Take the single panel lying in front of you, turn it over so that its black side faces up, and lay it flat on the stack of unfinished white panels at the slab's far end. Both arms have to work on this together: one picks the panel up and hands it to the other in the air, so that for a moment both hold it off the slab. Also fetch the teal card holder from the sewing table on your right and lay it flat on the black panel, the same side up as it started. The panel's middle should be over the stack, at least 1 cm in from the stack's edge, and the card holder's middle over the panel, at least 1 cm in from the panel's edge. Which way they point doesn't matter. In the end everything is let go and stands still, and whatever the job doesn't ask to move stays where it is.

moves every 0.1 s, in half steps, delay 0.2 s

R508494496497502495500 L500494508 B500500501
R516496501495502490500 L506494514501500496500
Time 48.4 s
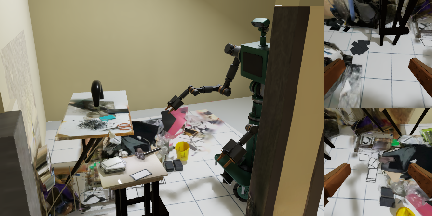C520 R512720830429567481472498596072e635681873 L591728630430568477470501595072e717684666 E500534

R528486492489502482500e480490536 L507486531504500495500
R538478487485504474500e470486543 L505476544506500494500
R540470487485506474500 L505470552509500492500
R543468484481506473500 L505468552506500494500
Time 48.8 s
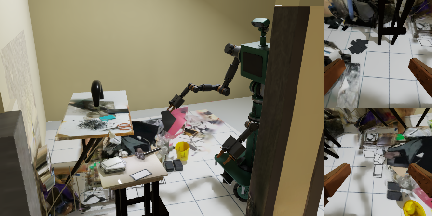C520 R518716826438575475475511596072e632680875 L592724637432571479469498595072e715684669 E500534

R543468482482506471500e471488518 L503470551506500494500
R541470481482506471500e469486520 L505470552508500494500
R540468485481504473500 L505468552508500494500
R541468483481506473500 L505470552506500494500
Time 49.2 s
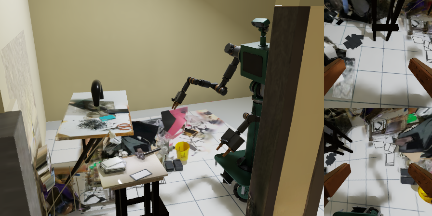C520 R528709821454582465484531594072e627678876 L592716648436575484469494595072e712685675 E500534

R543470482482506471500 L504468554506500494500
R543470482482506471500 L504468554508500494500
R541470481482506471500 L503470551508500494500
R542468480480506471500 L503468551506498494500
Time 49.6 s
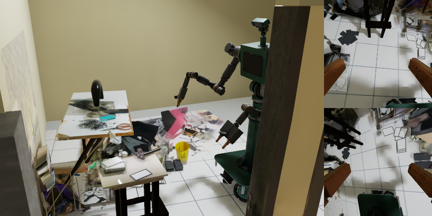C520 R538701815471584454496547588072e622677874 L593709660439579489469489594072e706684682 E500534

R542468480479506473500 L503468551506498494500
R542470480481506473500 L504470554508500494500
R542470480482506471500 L502468553508500494500
R542470480480506471500 L503468551506500494500
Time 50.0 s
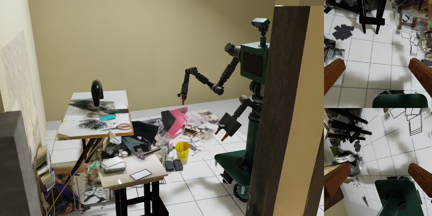C520 R548693809487580441512560579072e620677869 L594701672443582493467485593072e700683689 E500534

R542470480480506471500 L505468552506500494500
R542470480482506471500 L505470552509500492500
R542470480481506473500 L502470553508500494500
R544470480480506471500 L503468551506498494500
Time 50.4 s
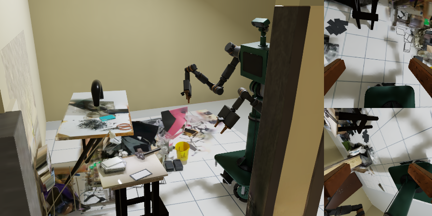C520 R559683803502570428532568566072e620677864 L594693685447585500467480592072e692679698 E500534

R544468480480506471500 L505468552507498492500
R542468480481506473500 L502468553508500494500
R543470478480506471500 L503470551508500494500
R543470478480506471500 L505470552506500494500
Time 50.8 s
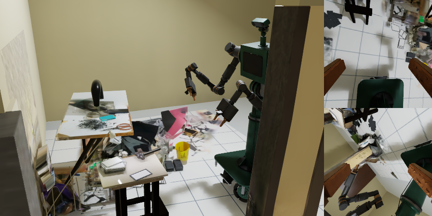C520 R567676798511557419547569555072e623678859 L595686696451587504465476591072e686676705 E500534

R543470478480506471500 L505468552506500494500
R544470478480504471500 L503468551506498494500
R544472478482504471500 L503468551506498494500
R543470478482506471500 L502468553508500494500
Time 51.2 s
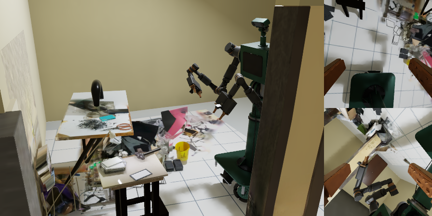C520 R578667792520537409567563540072e630679851 L595677709455589510463472589072e679669714 E500534

R543470478480506471500 L503470551508500494500
R543470478480506471500 L505470552507498492500
R543470478480506471500 L505468552507498492500
R543470478480506471500 L502468553506500494500
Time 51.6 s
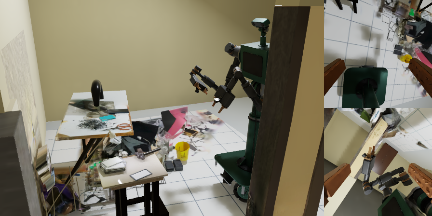C520 R587658786522518404581552528072e639681845 L596669721460590515461468586072e675663721 E500534

R524486489490502484500e536500484 L502486528e485496493
R524488489490502486500 L502486526503500497500e485498489
R519492493492502487500e529500486 L503492518e488498492
R524488489490502484500 L502486526503500497500
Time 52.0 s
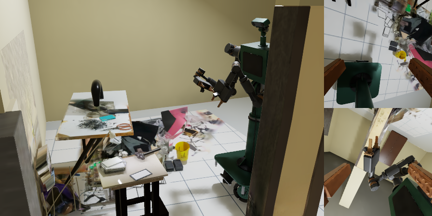C520 R593653783521505402588543521072e647681840 L596665727462591518460466585072e671659725 E500534

R523486488490504484500 L502486526504498495500
R518492491493504487500 L502490520
R509500497496502492500 L504498508e494502492
R504506501 L502504501e495506488
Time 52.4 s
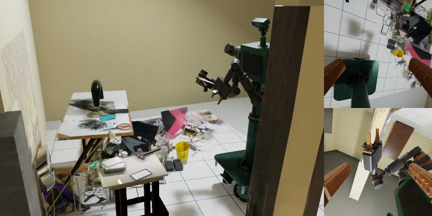C520 R597649780518496402592535516072e653680836 L596660733464591521459464584072e669657725 E500534

R499506502 L501506496
R499506502 L503506497
R499506502 L503506497
R499506502 L501506496
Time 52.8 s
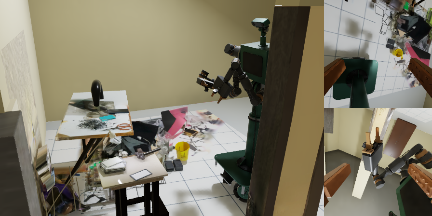C520 R597650780518495402593534515072e655680835 L596660733464591521459464584072e668657725 E500534

R500504500 L501504498
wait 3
B504502501
B509504501
B513506502
B517508502
B518508502
B518508502
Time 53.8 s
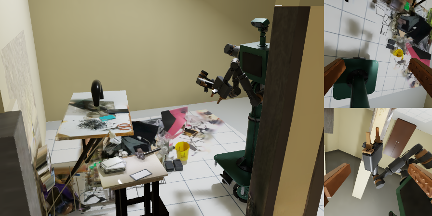C520 R596650778518495402593534516072e653680834 L594660732464591521459464584072e667657723 E500534

B518508502
B518508502
B518508502
B518509503
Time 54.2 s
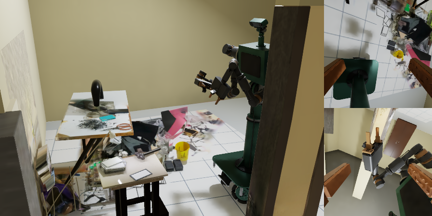C520 R591650774519495402593534516072e648680830 L590660728464591521459464584072e663657719 E500534

B518509502
B518509502
B518508502
B518508503
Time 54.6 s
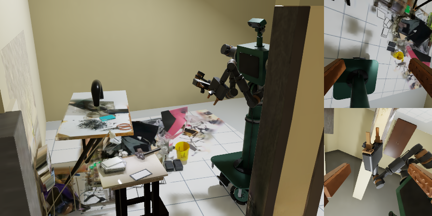C520 R587650770519495402592534516072e644680826 L587660724463591521458464584072e659657716 E500534

B518508503
B518508502
B518508502
B518508502
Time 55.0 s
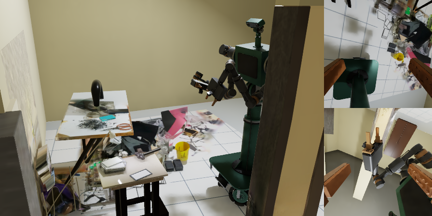C520 R583650767520495402592534517072e640680823 L583660720463591521458464583072e655657712 E500534

B518508503
B518508502
B518508502
B518508502
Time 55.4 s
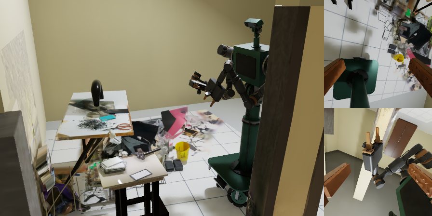C520 R579650763520495402592534517072e636680819 L579660716463591520458464583072e652657709 E500534

B518508502
B518509503
B518509503
B518509502
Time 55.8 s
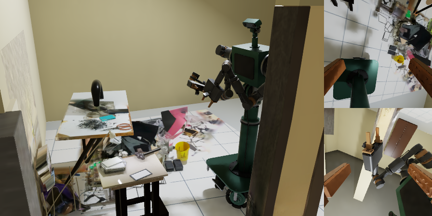C520 R576650760520495402592534518072e632680816 L576660713463591520457464583072e649657706 E500534

B518508502
B518508502
B518508502
B518508502
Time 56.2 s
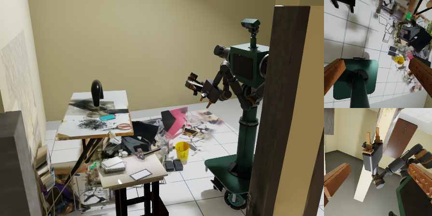C520 R572650755521495402592534518072e628680812 L572660708463591520457464583072e645657702 E500534

B518508503
B518508503
B518508503
B518508502
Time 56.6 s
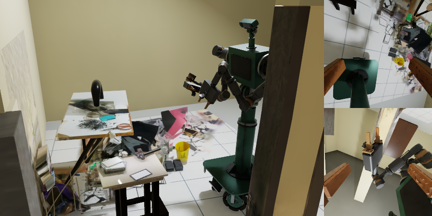C520 R568650752521495402592534518072e624680809 L569660705463591520457464583072e641657699 E500534

B518508502
B518508502
B518508502
B518509502
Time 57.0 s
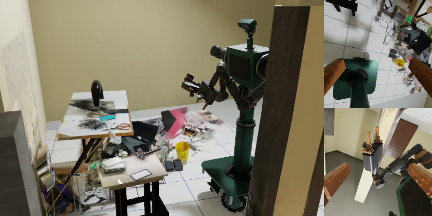C520 R564650748522495403592534519072e620680805 L565660701463591520456464583072e637657695 E500534

B518509502
B518509503
B518508503
B518508502
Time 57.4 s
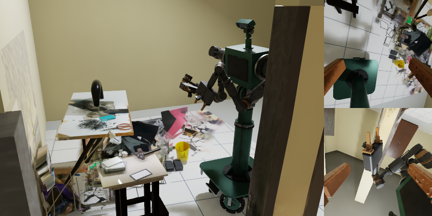C520 R560650744522495403592534519072e616680801 L561660697463591520456464582072e634657691 E500534

B518508502
B518508502
B518508502
B518508502
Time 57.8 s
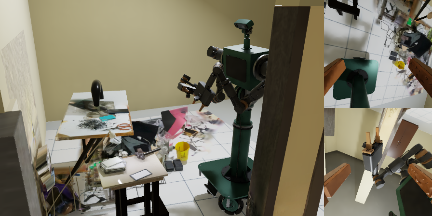C520 R557650740522495403592534519072e612680798 L558660694463591520456464582072e631657688 E500534

B518508503
B518508503
B518508502
B518508502
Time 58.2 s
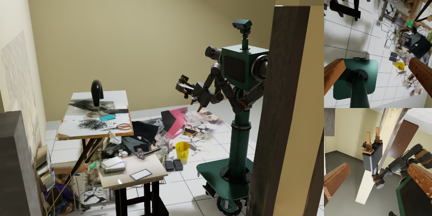C520 R553650736523495403592534520072e608680794 L554660690463591519455464582072e627657684 E500534

B518508502
B518508502
B518508502
B518509502
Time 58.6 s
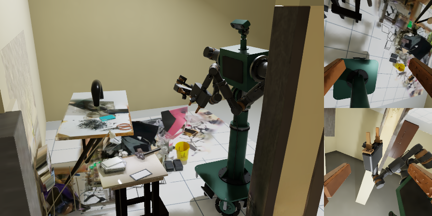C520 R550650733523495403592534520072e604680791 L551660686463591519455464582072e624657681 E500534

B518509503
B518509503
B518508503
B518508502
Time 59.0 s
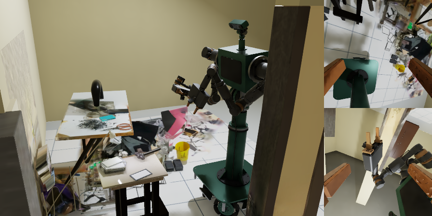C520 R546650729524495403592534521072e600680787 L547660682463591519455464582072e620657677 E500534

B518508502
B518508502
B518508502
B518508502
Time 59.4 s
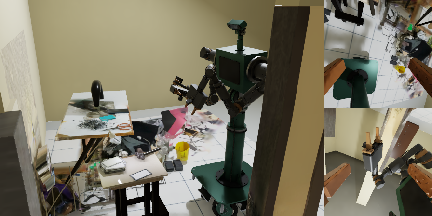C520 R542650725524495403592534521072e596680783 L544660678462591519454464581072e617657674 E500534

B518508502
B518508502
B518508502
B518508502
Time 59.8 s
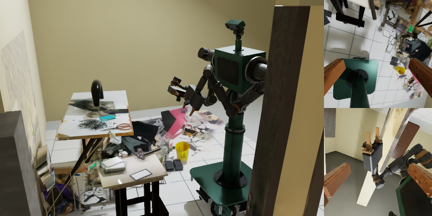C520 R539650721525495403591534521072e592680779 L540660674462591519454464581072e613657670 E500534

B518508503
B518508503
B518508502
B518508502
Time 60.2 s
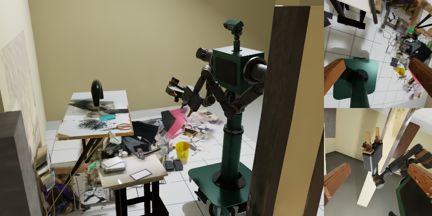C520 R534650716525495403591534522072e588680775 L536660670462591519454464581072e609657666 E500534

B519508502
B519509503
B519509503
B518509503
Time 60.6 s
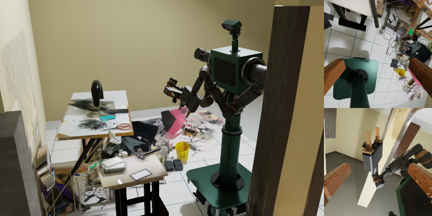C520 R531650712525495403591534522072e584680771 L533660666462591518453464581072e606657662 E500534

B518508502
B518508502
B518508502
B518508502
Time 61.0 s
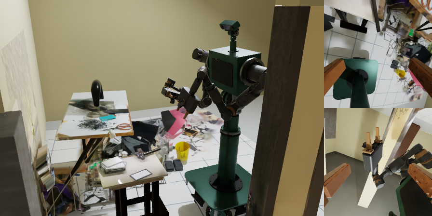C520 R528650709526495404591534523072e581680768 L530660662462591518453464581072e603657659 E500534

B518508502
B518508502
B518508502
B518508503
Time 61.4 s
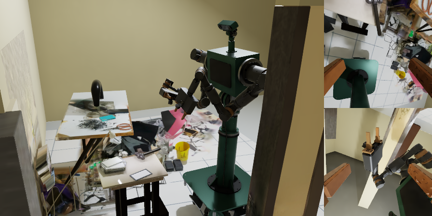C520 R523650704526495404591534523072e576680764 L526660657462591518453464580072e599657655 E500534

B518508503
B518508502
B518508502
B518508502
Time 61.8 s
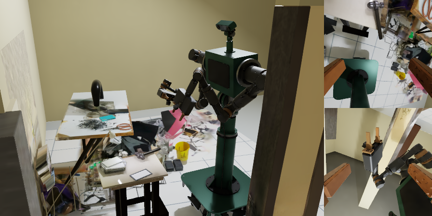C520 R520650701527495404591534523072e573680760 L523660654462591518452464580072e596657651 E500534

B518508502
B518508502
B518508503
B518508503
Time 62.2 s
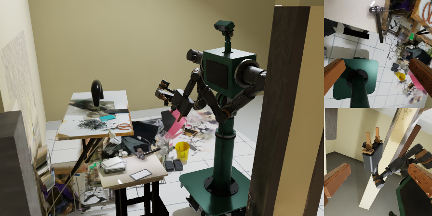C520 R517650697527495404591534524072e569680757 L520660650462591518452464580072e593657648 E500534

B518508502
B518509502
B518509502
B518509502
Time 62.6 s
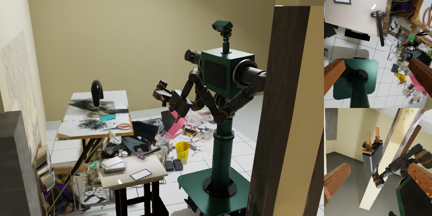C520 R513650693527495404591534524072e565680753 L516660646462591518452464580072e589657644 E500534

B518508503
B518508503
B518508502
B518508502
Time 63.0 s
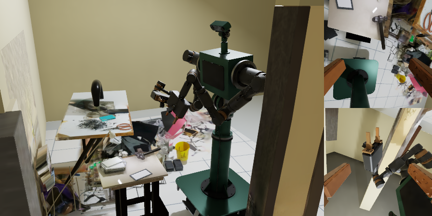C520 R509650688528495404591534525072e561680748 L513660641462591517451464580072e586657640 E500534

B518508502
B518508502
B518508503
B518508502
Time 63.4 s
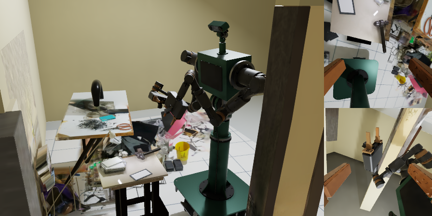C520 R506650684528495404591534525072e557680745 L509660637462591517451464579072e582657636 E500534

B518508502
B518508502
B518508503
B518508503
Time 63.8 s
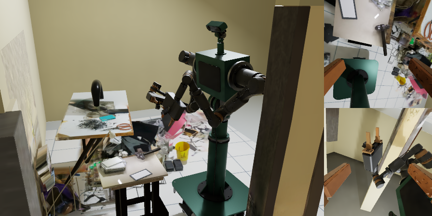C520 R502650680529495404590534525072e553680741 L506660633462591517451464579072e579657632 E500534

B519508503
B519508502
B519508502
B518508502
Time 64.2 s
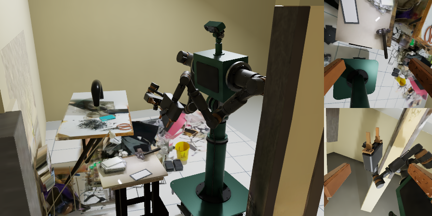C520 R499650676529495404590534526072e550680737 L503660630462591517450464579072e576657629 E500534

B518508502
B518508502
B518508502
B518508503
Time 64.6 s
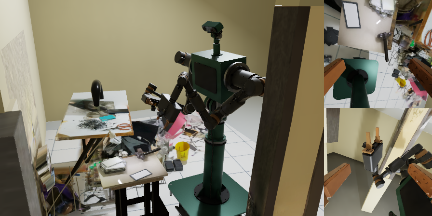C520 R495650672529495405590534526072e546680733 L499660625461591517450464579072e572657625 E500534

B518508503
B518509502
B518509502
B518508502
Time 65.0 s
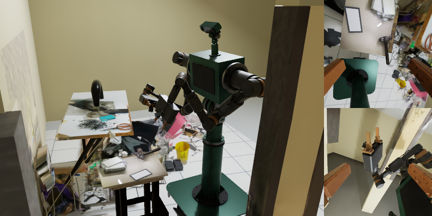C520 R492650668530495405590534526072e543680729 L496660621461591517450464579072e569657621 E500534

B518508502
B518508503
B518508503
B518508502
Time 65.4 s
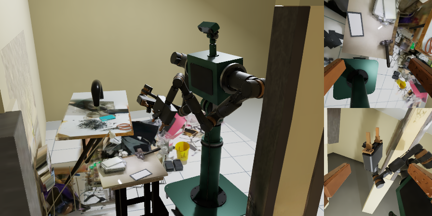C520 R489650664530495405590534527072e539680725 L493660617461591516449464578072e566657617 E500534

B518508502
B518508502
B518508502
B518508502
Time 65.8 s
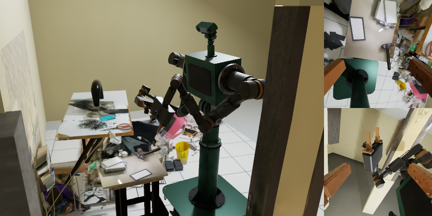C520 R485650660531495405590534527072e535680722 L490660613461591516449464578072e563657614 E500534

B518508502
B518508503
B518508503
B518508502
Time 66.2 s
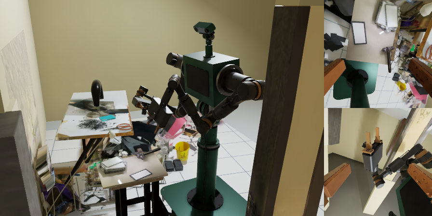C520 R482650655531495405590534527072e532680718 L487660609461591516449464578072e560657610 E500534

B518508502
B518508502
B518508502
B518508502
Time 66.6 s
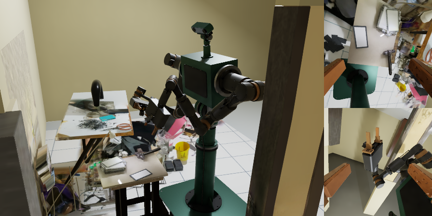C520 R478650651531495405590534528072e528680714 L484660605461591516448464578072e556657606 E500534

B518508503
B518509503
B518509503
B519508502
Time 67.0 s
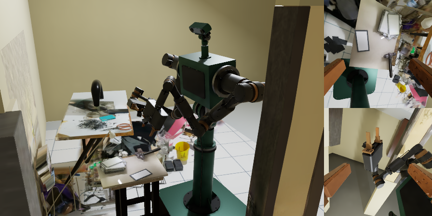C520 R475650646532495405590534528072e524680709 L480660600461591516448464577072e553657602 E500534

B519508502
B519508502
B518508502
B518508502
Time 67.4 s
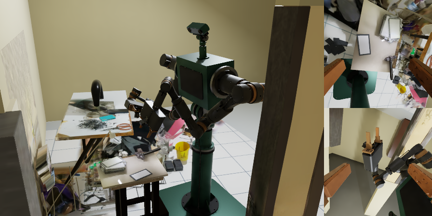C520 R472650643532495405589534529072e521680706 L477660596461591516448464577072e550657598 E500534

B518508502
B513506502
B509504501
B505502501
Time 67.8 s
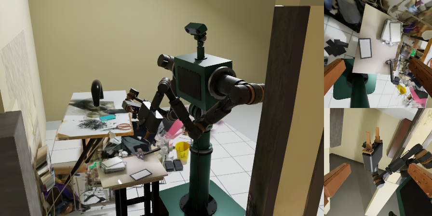C520 R468650639533495406589534529072e517680702 L474660592461591516447464577072e547657595 E500534

hold
hold
hold
hold
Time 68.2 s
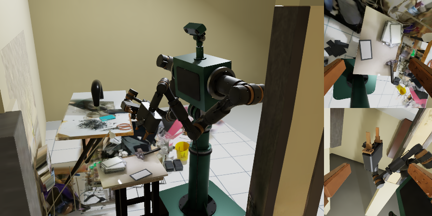C520 R468650638533495406589534529072e516680701 L473661591461591515447464577072e546657593 E500534

L497508505e501502498
L489528513496502494500e502506492
L482556523493504488500e503510486
L480582532492504485500e505516480
L485610535489502481500e508522475
L492630534489502477500e510522471
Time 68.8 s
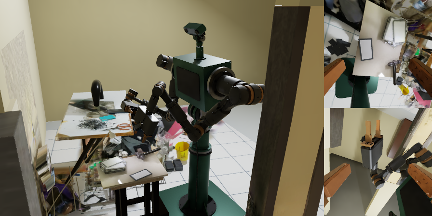C520 R468650638533495406589534529072e516680701 L470672596468594512446471579072e547659590 E500534

L506644529490500475500e508520470
L523650520491498473500e509520469
L534646512493498474500e508518470
L537624502493496477500e505514476
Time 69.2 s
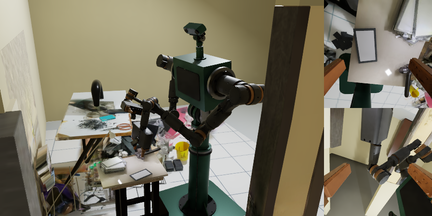C520 R468650638533495406589534529072e516680701 L471702604486599506442487581072e549664585 E500534

L535594497495496482500e504510482
L522554495496498489500e503506488
L508520497e500502496
hold
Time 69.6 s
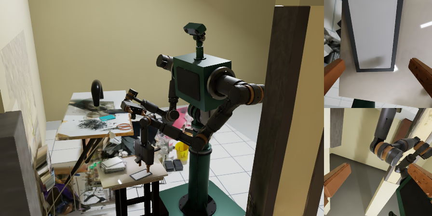C520 R468650638533495406589534529072e516680701 L477723604499600502439498580072e550666581 E500534

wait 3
L500502500
L500506500
L498506499
L498506499
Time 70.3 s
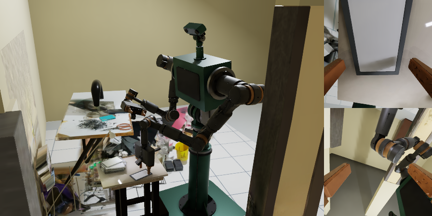C520 R468650638533495406589534529072e516680701 L477724604499600501439499580072e550666580 E500534

L498504499
L500504500
L500506500
L500508500500498500500
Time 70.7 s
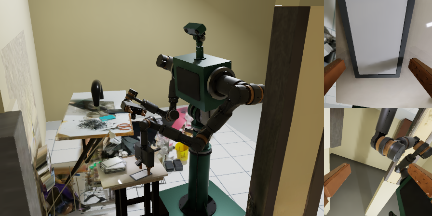C520 R468650638533495406589534529072e516680701 L477725604499600501439499580072e550666580 E500534

L500508500
L498504499
L498504499
L500506500
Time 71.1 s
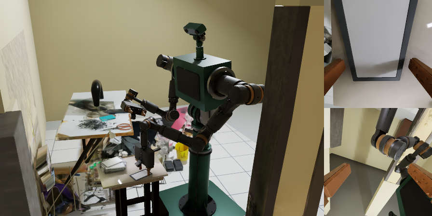C520 R468650638533495406589534529072e516680701 L477726604500600501439499579072e550667580 E500534

L500508500
L500504500
L503504499
L500506500
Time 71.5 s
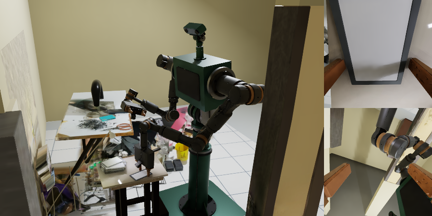C520 R468650638533495406589534529072e516680701 L477727604500600501439499579072e550667580 E500534

L500506500
hold
L500500500
hold
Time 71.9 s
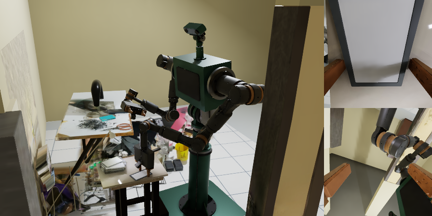C520 R468650638533495406589534529072e516680701 L476728603499600501438499579072e550667579 E500534

L500498500
L502498501
hold
hold
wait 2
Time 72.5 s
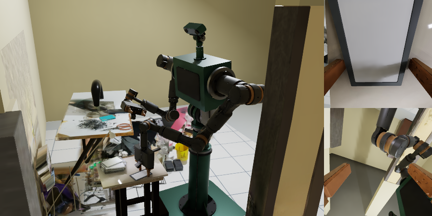C520 R468650638533495406589534529072e516680701 L476728603499600502438498579072e550667579 E500534

hold
L501502498
L500502500500500500488
L500500500500500500488
L500500500500500500494
L500500500500500500494
L500500500500500500494
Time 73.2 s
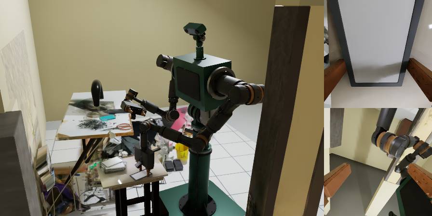C520 R468650638533495406589534529072e516680701 L477728603499600501438499579066e550667579 E500534

L500500500500500500504
hold
L500488500
L500478500
L498460504504498500500
L497442505509496500500
L496440513520490501500
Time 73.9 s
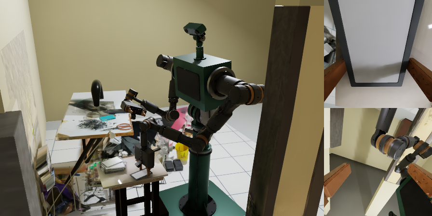C520 R468650638533495406589534529072e516680701 L477723603500600502438498578066e550666580 E500534

L498446517527486500500
L498448519531484500500
L497448521534484499500
L498448521534484499500
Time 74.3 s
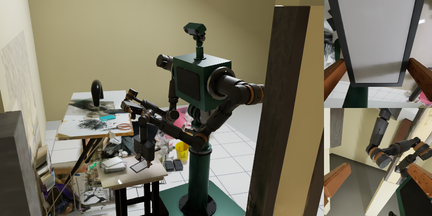C520 R468650638533495406589534529072e516680701 L476711606499598521431484571066e550665583 E500534

L497448521534482499500
L497448521534482499500
L496446522534484499500
L496448522534484499500
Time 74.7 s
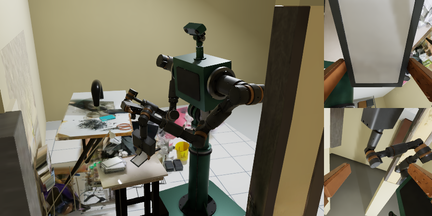C520 R468650638533495406589534529072e516680701 L476700611496589545423468555066e551663587 E500534

L497448521534482499500
L498448519534482499500
L498448519534484499500e507500508
L497448521535484497500e509502504
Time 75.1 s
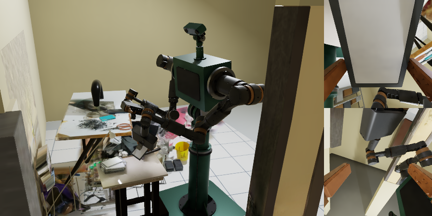C520 R468650638533495406589534529072e516680701 L475688615489574566417457535066e552661591 E500534

Re497500501 L499472511519492498500e506506496
L500472509518490500500
Re497500501 L498478508513492500500e509508495
L499472511519492498500
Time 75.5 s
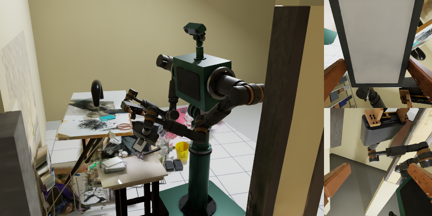C520 R467650638533495406589534529072e516680701 L475679618484560578414453518066e553661593 E500534

Re498500499 L501478507514494498500e510510494
L499472511519490498500
Re497500501 L501478507513492500500e513510495
L499472511518490500500
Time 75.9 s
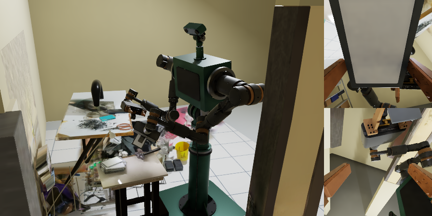C520 R467650638533495406589534529072e516680701 L475674621479550584413452507066e555663593 E500534

Re498500499 L500478509515494501500e512510497
L499472511519492498500
Re498500499 L499478506514492498500e512508497
L499472511519490498500
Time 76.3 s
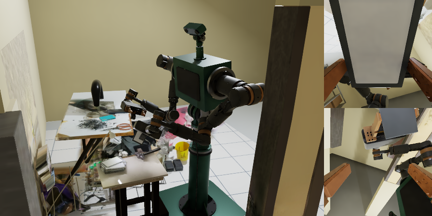C520 R467650638533495406589534529072e516680701 L475668623474539589412452495066e558665593 E500534

Re497500501 L500478509513494500500e514510498
L499472511519492498500
Re498500499 L499478506514492498500e518510500
L499472511519490498500
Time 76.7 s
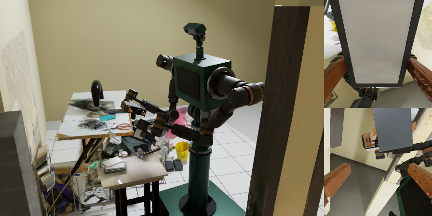C520 R467650638533495406589534529072e516680701 L474662625468527591413454483066e562666594 E500534

Re497500501 L501480507515494501500e520510501
L501472512520492501500
L498456517528486498500
Re498500499 L499470511519492498500e522506509
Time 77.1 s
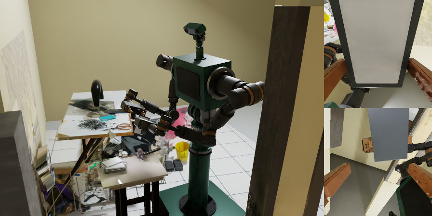C520 R467650638533495406589534529072e516680701 L474656627462515592414457472066e566667596 E500534

L499472511516492499500e523510502
L497460521516492499500
Re498500499 L498476517510498498500e511504501
L492472516507498499500
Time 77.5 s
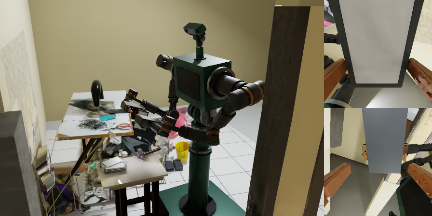C520 R467650638533495406589534529072e516680701 L473648630456501590416463460066e570667598 E500534

L492474516
L496480513
L498490508e502506492
L499496502e503510488
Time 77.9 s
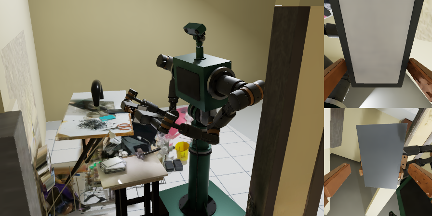C520 R467650638533495406589534529072e516680701 L472643634455499589416465458066e571667600 E500534

hold
hold
hold
R501500498
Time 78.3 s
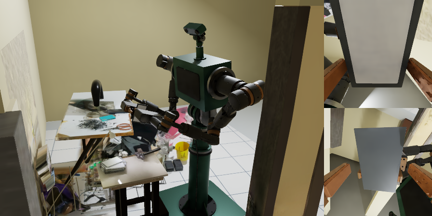C520 R467650638532496406589534529072e516680701 L472642634455499589416465458066e571667599 E500534

R504500497502500501500
R503498495
R503498495
R503498495501498503500
R503500495
R503500495
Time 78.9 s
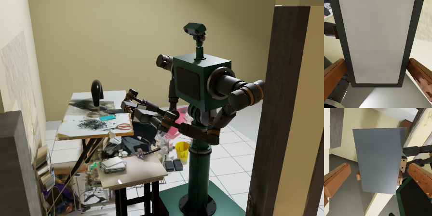C520 R468650637533497406589535530072e516680700 L472642634455499589416465458066e571667599 E500534

R503500493
R503498493
R503498495
R504500495502500501500
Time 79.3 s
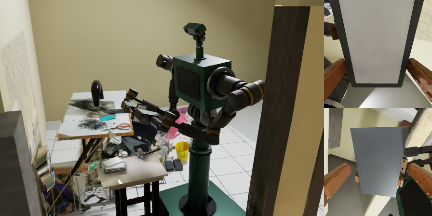C520 R468650635533497406589535530072e516679700 L472642634455499589416465458066e571667599 E500534

R503500495
R503500493
R503500495
R503500495
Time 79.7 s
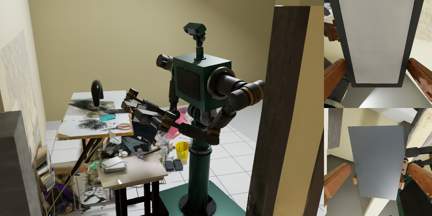C520 R469650634533498406588535531072e517679699 L472642634455499589416465458066e571667599 E500534

R501500494502498501500
R499498493502496501500
R498498495501496503500
R500500496
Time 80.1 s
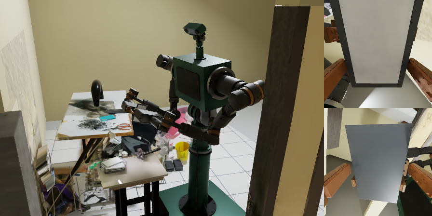C520 R469649633535499406588536532072e516679699 L472642634455499589416465458066e571667599 E500534

R502500496502492501500
R503500495504486500500
R501500494505486503500
R502498496504492502500
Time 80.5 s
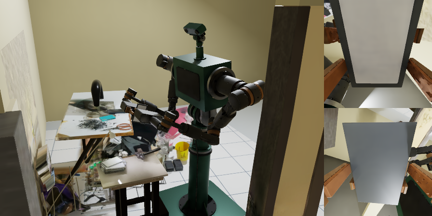C520 R470650632540500408585536538072e513679698 L472642634455499589416465458066e571667599 E500534

hold
hold
hold
R498500499500500500488
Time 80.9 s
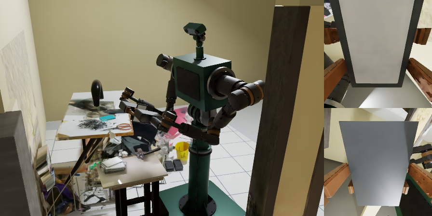C520 R470649631544502410584535542072e509679698 L472642634455499589416465458066e571667599 E500534

R498500499500500500488
R498500499500500500494
R498500499500500500494
R500500500500500500494
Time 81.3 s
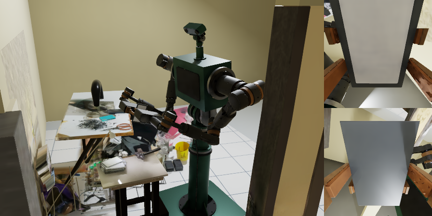C520 R470649631544502410584535542066e509679698 L472642634455499589416465458066e571667599 E500534

R500500500500500500504
hold
hold
L500500500500498500514
L500500500500500500506
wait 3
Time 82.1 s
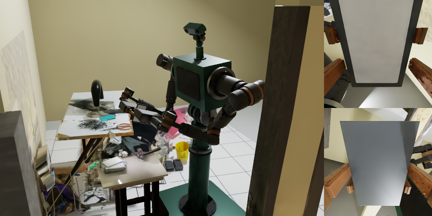C520 R470649631544502410584535542066e509679698 L471642634455499589416465457072e571667599 E500534

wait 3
L505498489
L510498478e503514479
L507498486e505514480
L517480466496504500500
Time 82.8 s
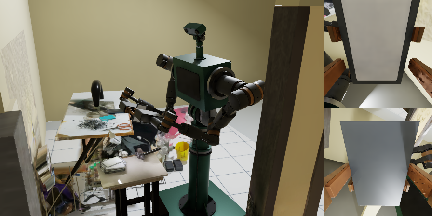C520 R470649631544502410584535542066e509679698 L473642632455498589416465458072e570668597 E500534

L530456439496510498500
L534440425496512500500
L538438423494514499500
L537436420494514499500
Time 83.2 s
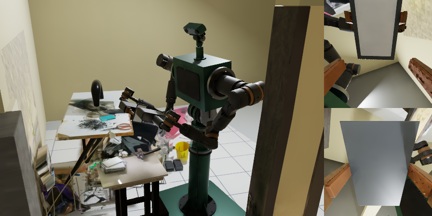C520 R470649631544502410584535542066e509679698 L479634621462501592413466464072e564669589 E500534

L534434421496512500500
L525446434496508500500
L520460450496506500500
L510478474
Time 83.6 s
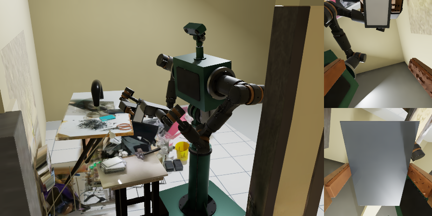C520 R470649631544502410584535542066e509679698 L487622605471505596409466474072e553668577 E500534

L502494492
hold
hold
R501504494503500499500e499500497
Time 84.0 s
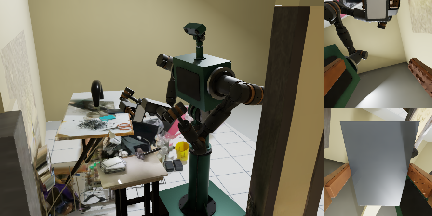C520 R470649631544502410584535542066e508678698 L488619602472506596409466476072e548666573 E500534

R500518478511496496500e492496494
R500536460521492493500e482492487
R500552445533492492500e476490482
R504568433542492491500e469486476
R505580431552490494500e463480471
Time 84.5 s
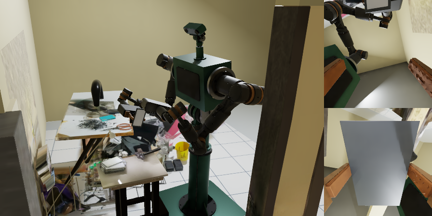C520 R469660622548518414583521551066e504676695 L488619602472506596409466476072e548666573 E500534

R503590435561492498500e458476467
R498600444564496505500e459472465
R490602457568498511500e459470465
R477600473571502519500e458466464
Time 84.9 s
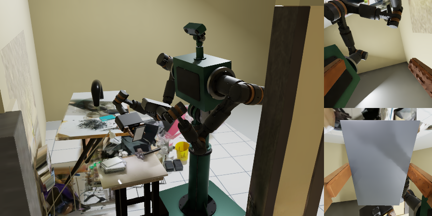C520 R469681608551555434581494558066e496671688 L488619602472506596409466476072e548666573 E500534

R461590490567508526500e462466464
R445574504562512532500e466464466
R432558516559514538500e467464468
R427540522552514539500e472466471
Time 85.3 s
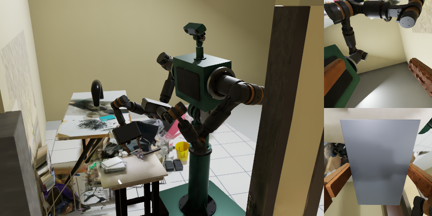C520 R460698607535587464587485547066e489665682 L488619602472506596409466476072e548666573 E500534

R429520523542514536500e476470475
R435508524533512532500e483476481
R449500518523508527500e489482486
R471498508513506515500e495490493
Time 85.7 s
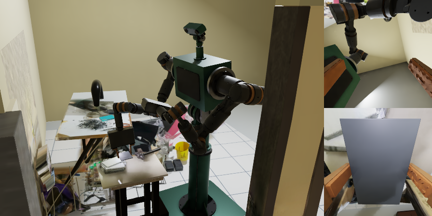C520 R445704612506600494594496533066e484659676 L488619602472506596409466476072e548666573 E500534

R490498502e497496496
hold
hold
hold
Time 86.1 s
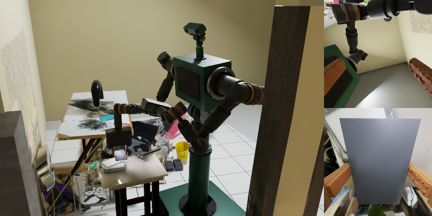C520 R441704613500600500595501531066e482657675 L488619602472506596409466476072e548666573 E500534

hold
R475528510e490504511
R427578536e470510530
R419586547e466512534
R461542530e482506518
R492506507
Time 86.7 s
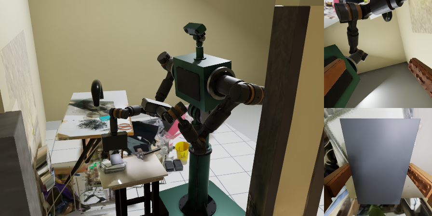C520 R430717619499600500595500530066e479658678 L488619602472506596409466476072e548666573 E500534

hold
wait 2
R500504500
R500506500
R500506500
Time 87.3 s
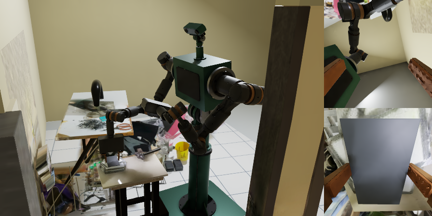C520 R429717620499600500595501530066e477658680 L488619602472506596409466476072e548666573 E500534

R500506500
R500504500
R500504500
R500506500
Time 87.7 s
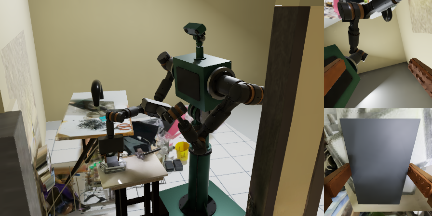C520 R428718619499600500595501530066e477658680 L488619602472506596409466476072e548666573 E500534

R500506500
R500506500
R499506502
R499504502
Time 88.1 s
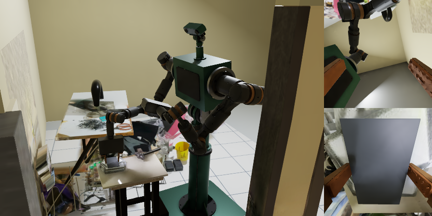C520 R428719619499600500595501530066e477659680 L488619602472506596409466476072e548666573 E500534

R500504500
R500506500
R502506501
R500506500
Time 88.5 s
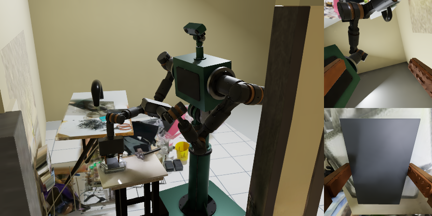C520 R429720619499600499595501530066e477659680 L488619602472506596409466476072e548666573 E500534

R500500500
R500500500
hold
R500500500
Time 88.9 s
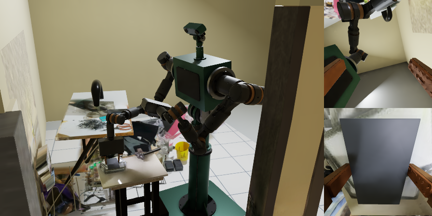C520 R429721619499600500595501531066e477659680 L488619602472506596409466476072e548666573 E500534

R502496501
R502496501
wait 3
R500500500500500500514
R500500500500500500507
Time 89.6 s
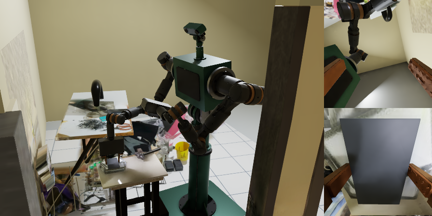C520 R429720619499600500595501531066e478659680 L488619602472506596409466476072e548666573 E500534

hold
hold
hold
hold
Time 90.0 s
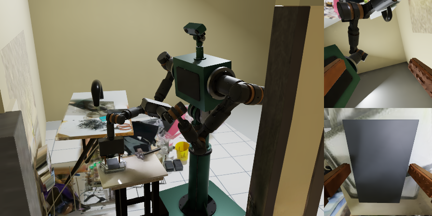C520 R429720619499600500595501531072e478659680 L488619602472506596409466476072e548666573 E500534

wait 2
R500490500
R500480500
R517466497496500503500
R533454496493500505500
R553444497488500507500
R570436498484500510500
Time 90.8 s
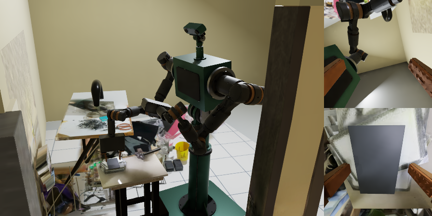C520 R432713620497600498595503531072e481661681 L488619602472506596409466476072e548666573 E500534

R566430510483500512500
R558426523482498514500
R551424532480498513500
R549426537481500511500
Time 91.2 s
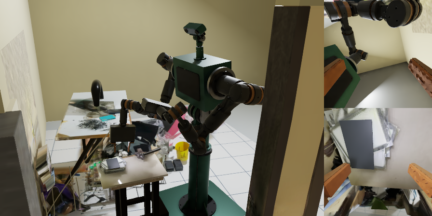C520 R447696623487598484594517529072e494669686 L488619602472506596409466476072e548666573 E500534

R534432554483500512500
R520434565486500511500
R514438571487500509500
R512440572487500509500
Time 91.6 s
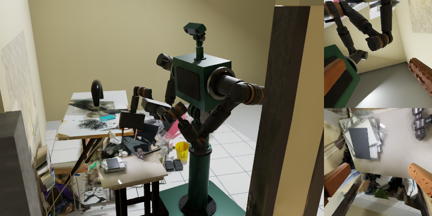C520 R453683634480595475593527527072e501673691 L488619602472506596409466476072e548666573 E500534

R512440572486500511500
R512440572486500511500
R510450558489500508500
R507464541493500505500
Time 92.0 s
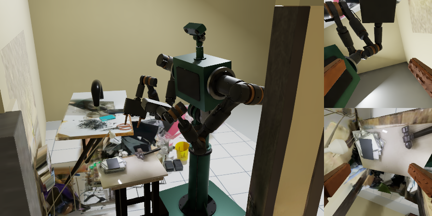C520 R456670651474590465590536524072e502675695 L488619602472506596409466476072e548666573 E500534

R501482521
R498496504
hold
hold
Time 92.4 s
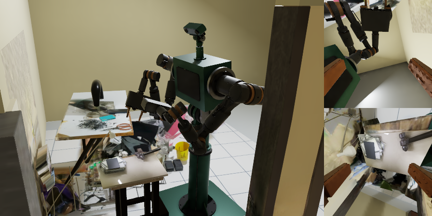C520 R457665656471588462589539523072e499676697 L488619602472506596409466476072e548666573 E500534

R486510511501508498500e493504510
R448536548509526491500e468510538
R404564602518550482500e435514571
R368574654520574477500e414512600
R352570699517590475500e406502621
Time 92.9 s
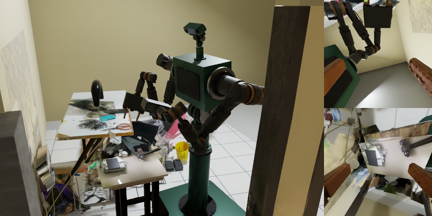C520 R446673667472592474595531506072e493676705 L488619602472506596409466476072e548666573 E500534

R359550723510598476500e408490629
R377526731503600479500e417476631
R407504706498588486500e433470614
R437490663493570492500e454472589
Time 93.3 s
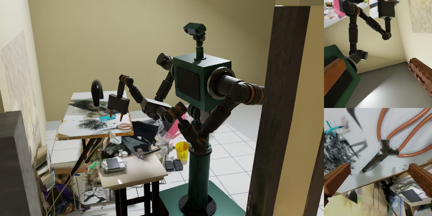C520 R417685712481598499580514442072e476676729 L488619602472506596409466476072e548666573 E500534

R464490601495542497500e476480555
R488494539498514499500e490492520
R499498506
hold
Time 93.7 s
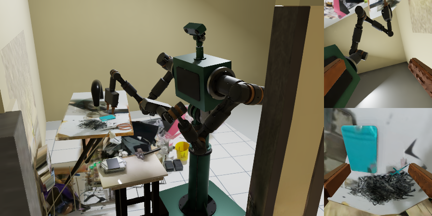C520 R407683736485599501556509417072e468671744 L488619602472506596409466476072e548666573 E500534

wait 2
R493500501e497496510
R477500502505498504500e491488536
R464502505509496504500e488474565
R464512509511496501500e486462589
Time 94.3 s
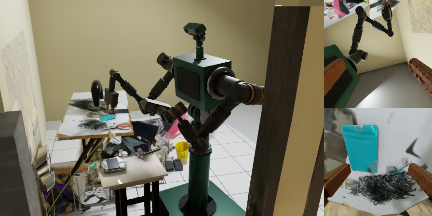C520 R404683735483599502557511418072e466668751 L488619602472506596409466476072e548666573 E500534

R473526518510500498500e490452599
R490538526510504494500e494446599
R503542535510506489500e497444589
R510540534508508488500e499454566
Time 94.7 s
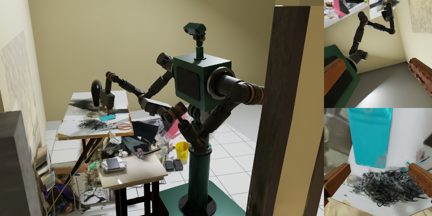C520 R400690738487599508557514419072e464660767 L488619602472506596409466476072e548666573 E500534

R507526526505508494500e500470540
R505508513e501488516
R502500505
hold
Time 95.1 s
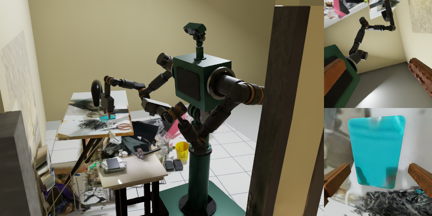C520 R401694742491599511554514417072e464654776 L488619602472506596409466476072e548666573 E500534

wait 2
R500504500
R499506502
R501506503
R501506503
R499506502
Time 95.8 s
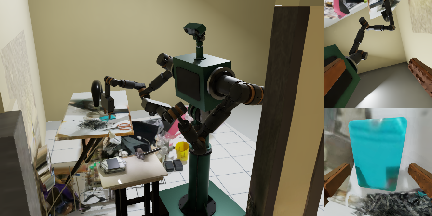C520 R401695742492599511554514417072e465654777 L488619602472506596409466476072e548666573 E500534

R500506500
R502506501
R502506501
R499506502
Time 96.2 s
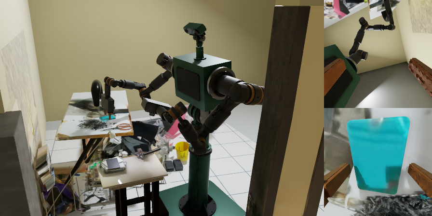C520 R401696742491599511554514417072e465654777 L488619602472506596409466476072e548666573 E500534

R498506504499498497500
R498504504
R498504504
R498504504
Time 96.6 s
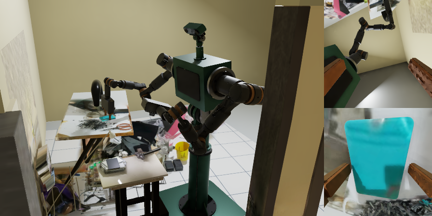C520 R401698743493599511554513417072e466654777 L488619602472506596409466476072e548666573 E500534

R499504502
R499504502496500498500
R498504504495500497500
R498504504495500497500
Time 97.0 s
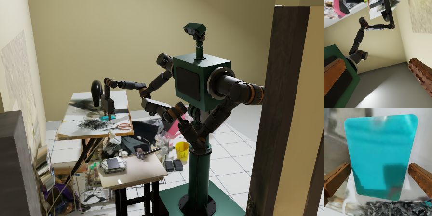C520 R401699743493599509555511417072e466654778 L488619602472506596409466476072e548666573 E500534

R498504504495500497500
R498502504
R500504500495500496500
R501506498492500494500
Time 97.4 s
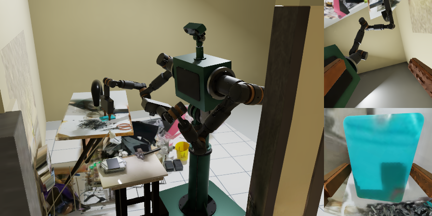C520 R400699744495600506555508417072e466654778 L488619602472506596409466476072e548666573 E500534

R500500500500500500500
R500500500500500500500
hold
hold
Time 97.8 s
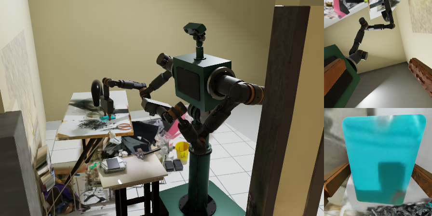C520 R401700744497600504555505417072e466654778 L488619602472506596409466476072e548666573 E500534

hold
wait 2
R500502500
R500502500500500500488
R500502500500500500488
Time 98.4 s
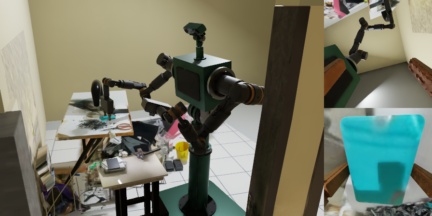C520 R401700744497600503555504417072e466654778 L488619602472506596409466476072e548666573 E500534

R500502500500500500493
R500500500500500500493
R500500500500500500493
hold
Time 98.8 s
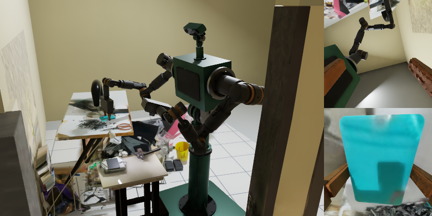C520 R401700744498600503555504417067e466654778 L488619602472506596409466476072e548666573 E500534

hold
R500490500
R500478500
R509460491501500503490
R520446487500500504490
R536440475499500511504
R550438466502500514500
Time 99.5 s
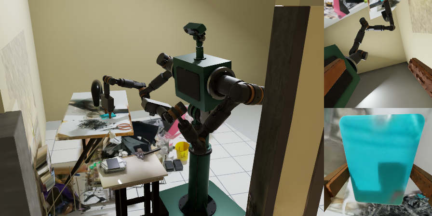C520 R403693743497600504555505417067e465653778 L488619602472506596409466476072e548666573 E500534

R553438464502498514490
R553438464502498514490
R556438463502498514504
R556438463500498513500
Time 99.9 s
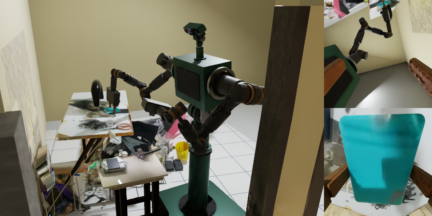C520 R416677735485599506553513416067e465654777 L488619602472506596409466476072e548666573 E500534

R541454471499500511490
R528466478500498509490
R512482488500498504504
R502496496
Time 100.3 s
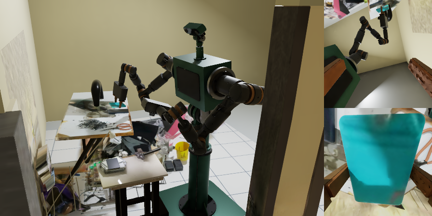C520 R424668730478597506552517417067e463655774 L488619602472506596409466476072e548666573 E500534

R500500500500500500490
hold
R501508485499496497504e498504490
R504530442500482491500e491516464
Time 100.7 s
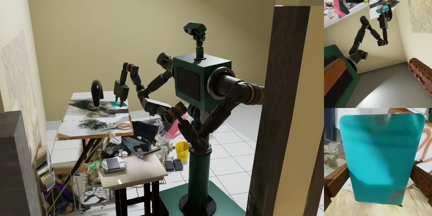C520 R424668729477597506553517417067e462656769 L488619602472506596409466476072e548666573 E500534

R513556386499464484490e484526428
R525572339497450479490e482534396
R544580299496438476504e480534366
R569576275498428477500e486526345
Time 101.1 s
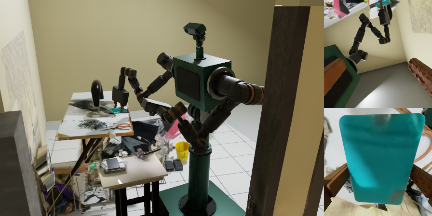C520 R427679707487599500573510432067e460660757 L488619602472506596409466476072e548666573 E500534

R594566265500422482490e493516330
R612552274501422489490e505502329
R618536297502426496504e515490336
R615524327502432501500e523480351
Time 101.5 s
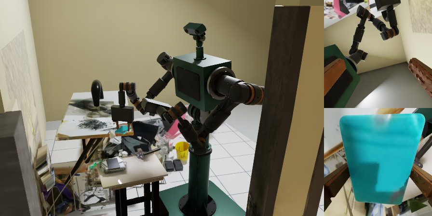C520 R449694653502600497600498490067e459663721 L488619602472506596409466476072e548666573 E500534

R604514359503442504490e527476375
R580506399502456505490e526478406
R548500443501474503504e517486446
R519500480500492500500e507494481
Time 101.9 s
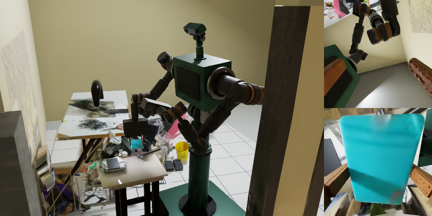C520 R469697626500600499596500529067e463660699 L488619602472506596409466476072e548666573 E500534

R504500497500500500490
hold
R500500500500500500504
hold
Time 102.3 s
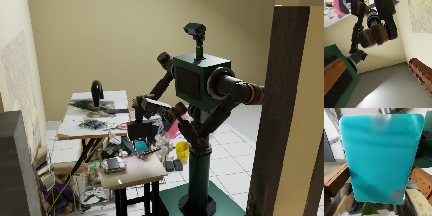C520 R470697624500600499595500531067e464659694 L488619602472506596409466476072e548666573 E500534

R493504497500500500490e498498499
R471516486e493494497
R444530477501498498504e487486494
R420542477e482482491
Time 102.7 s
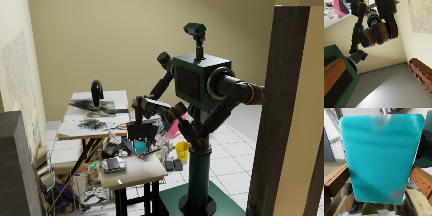C520 R466700622500600499595500532067e463657694 L488619602472506596409466476072e548666573 E500534

R402548477503502499490e480478490
R392548485e478476490
R390546493499502502504e481478493
R400540500e482480496
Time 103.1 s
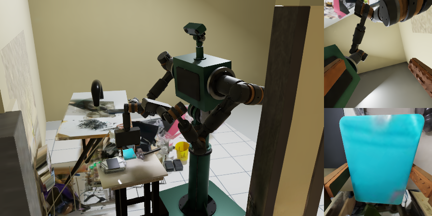C520 R447709618501600501595499532067e460654692 L488619602472506596409466476072e548666573 E500534

R421528506501502503490e487484494
R450518507e493490497
R483506503500500500504e496496500
hold
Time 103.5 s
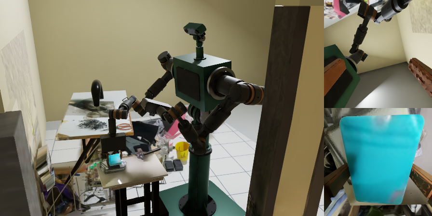C520 R430716618499600500595500531067e457650691 L488619602472506596409466476072e548666573 E500534

R499500502500500500490
hold
R500500500500500500504
R500504500
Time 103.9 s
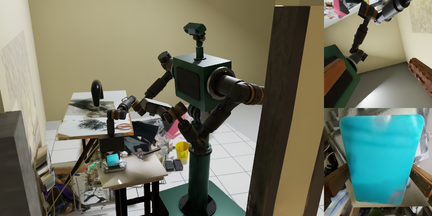C520 R430715618499600500595500531067e456650691 L488619602472506596409466476072e548666573 E500534

R500506500500500500490
R500506500
R500506500500500500504
R500504500
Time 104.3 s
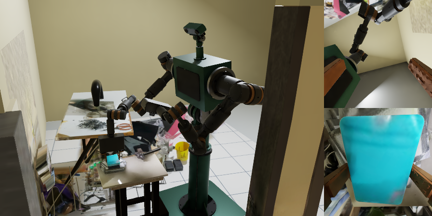C520 R429716618499600499595501531067e456650691 L488619602472506596409466476072e548666573 E500534

R499504502500500500490
R500506500e513510495
R500508500500500500504e516512494
R503508499
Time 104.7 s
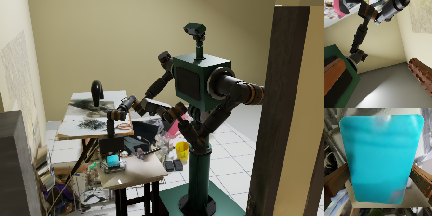C520 R429717618499600500595501531067e457651691 L488619602472506596409466476072e548666573 E500534

R502506501500500500490
R500504500
R500504500500500500504
R500506500
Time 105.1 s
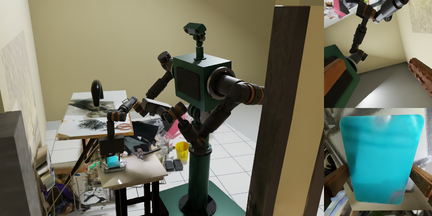C520 R429718618499600499595501531067e459652690 L488619602472506596409466476072e548666573 E500534

R500506500500500500490
R499506502
R500500500500500500504
R500500500
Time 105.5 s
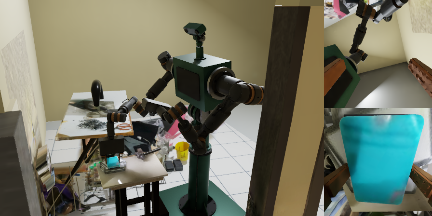C520 R429719618499600499595501531067e459652690 L488619602472506596409466476072e548666573 E500534

R500502500500500500490
R500498500
R501498503500500500504
hold
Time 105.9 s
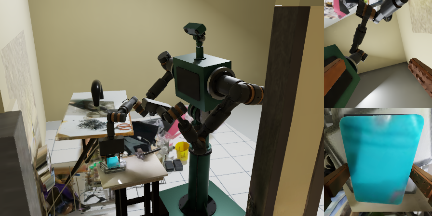C520 R429719618499600499595501531067e459652690 L488619602472506596409466476072e548666573 E500534

R500500500500500500490
hold
R500498500500500500504
R500498500500500500514
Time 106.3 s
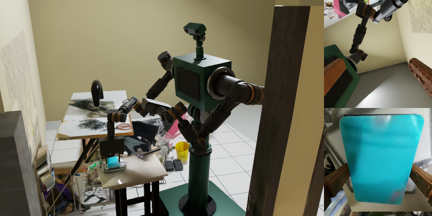C520 R430719618499600499595501531067e459652690 L488619602472506596409466476072e548666573 E500534

R500500500500500500505
hold
hold
hold
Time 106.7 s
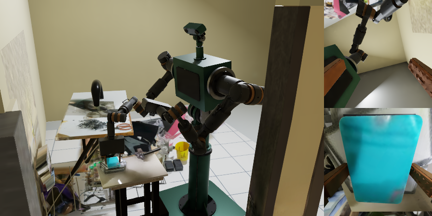C520 R430719618499600499595501531072e459652690 L488619602472506596409466476072e548666573 E500534

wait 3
R500488500
R500478500
R521464497
R542450496497500501500
R560438496494500504500e522526510
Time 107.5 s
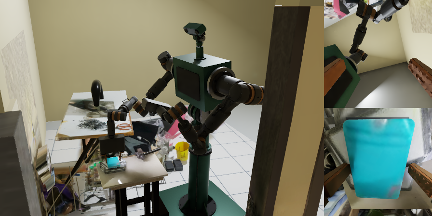C520 R431715618499600500595501531072e459653691 L488619602472506596409466476072e548666573 E500534

R574432494493500505500e529528505
R569428500490500506500
R562420501487498509500
R547436503488498507500
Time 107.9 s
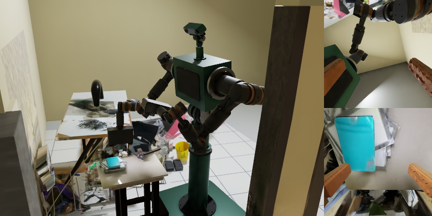C520 R446699618495600495595506531072e462656692 L488619602472506596409466476072e548666573 E500534

R535452501491498505500
R517476502
R504496502
hold
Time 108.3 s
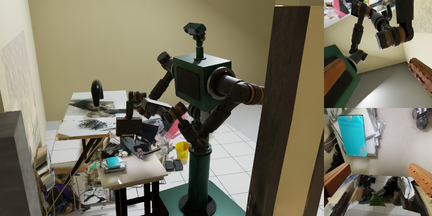C520 R453689618491599488594512531072e464658693 L488619602472506596409466476072e548666573 E500534

hold
hold
hold
hold
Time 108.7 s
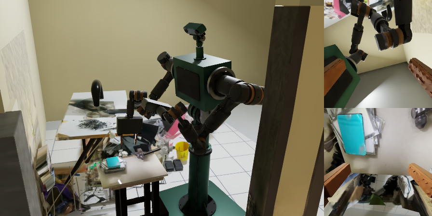C520 R453689618491599488594512531072e464658693 L488619602472506596409466476072e548666573 E500534

hold
hold
hold
hold
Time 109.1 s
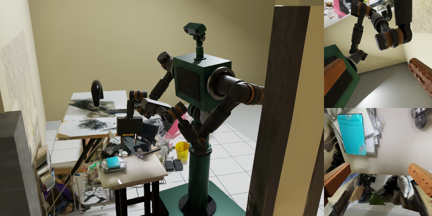C520 R453689618491599488594512531072e464658693 L488619602472506596409466476072e548666573 E500534

hold
hold
hold
hold
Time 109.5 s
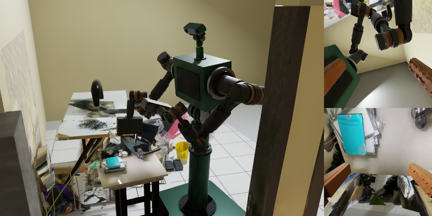C520 R453689618491599488594512531072e464658693 L488619602472506596409466476072e548666573 E500534

done
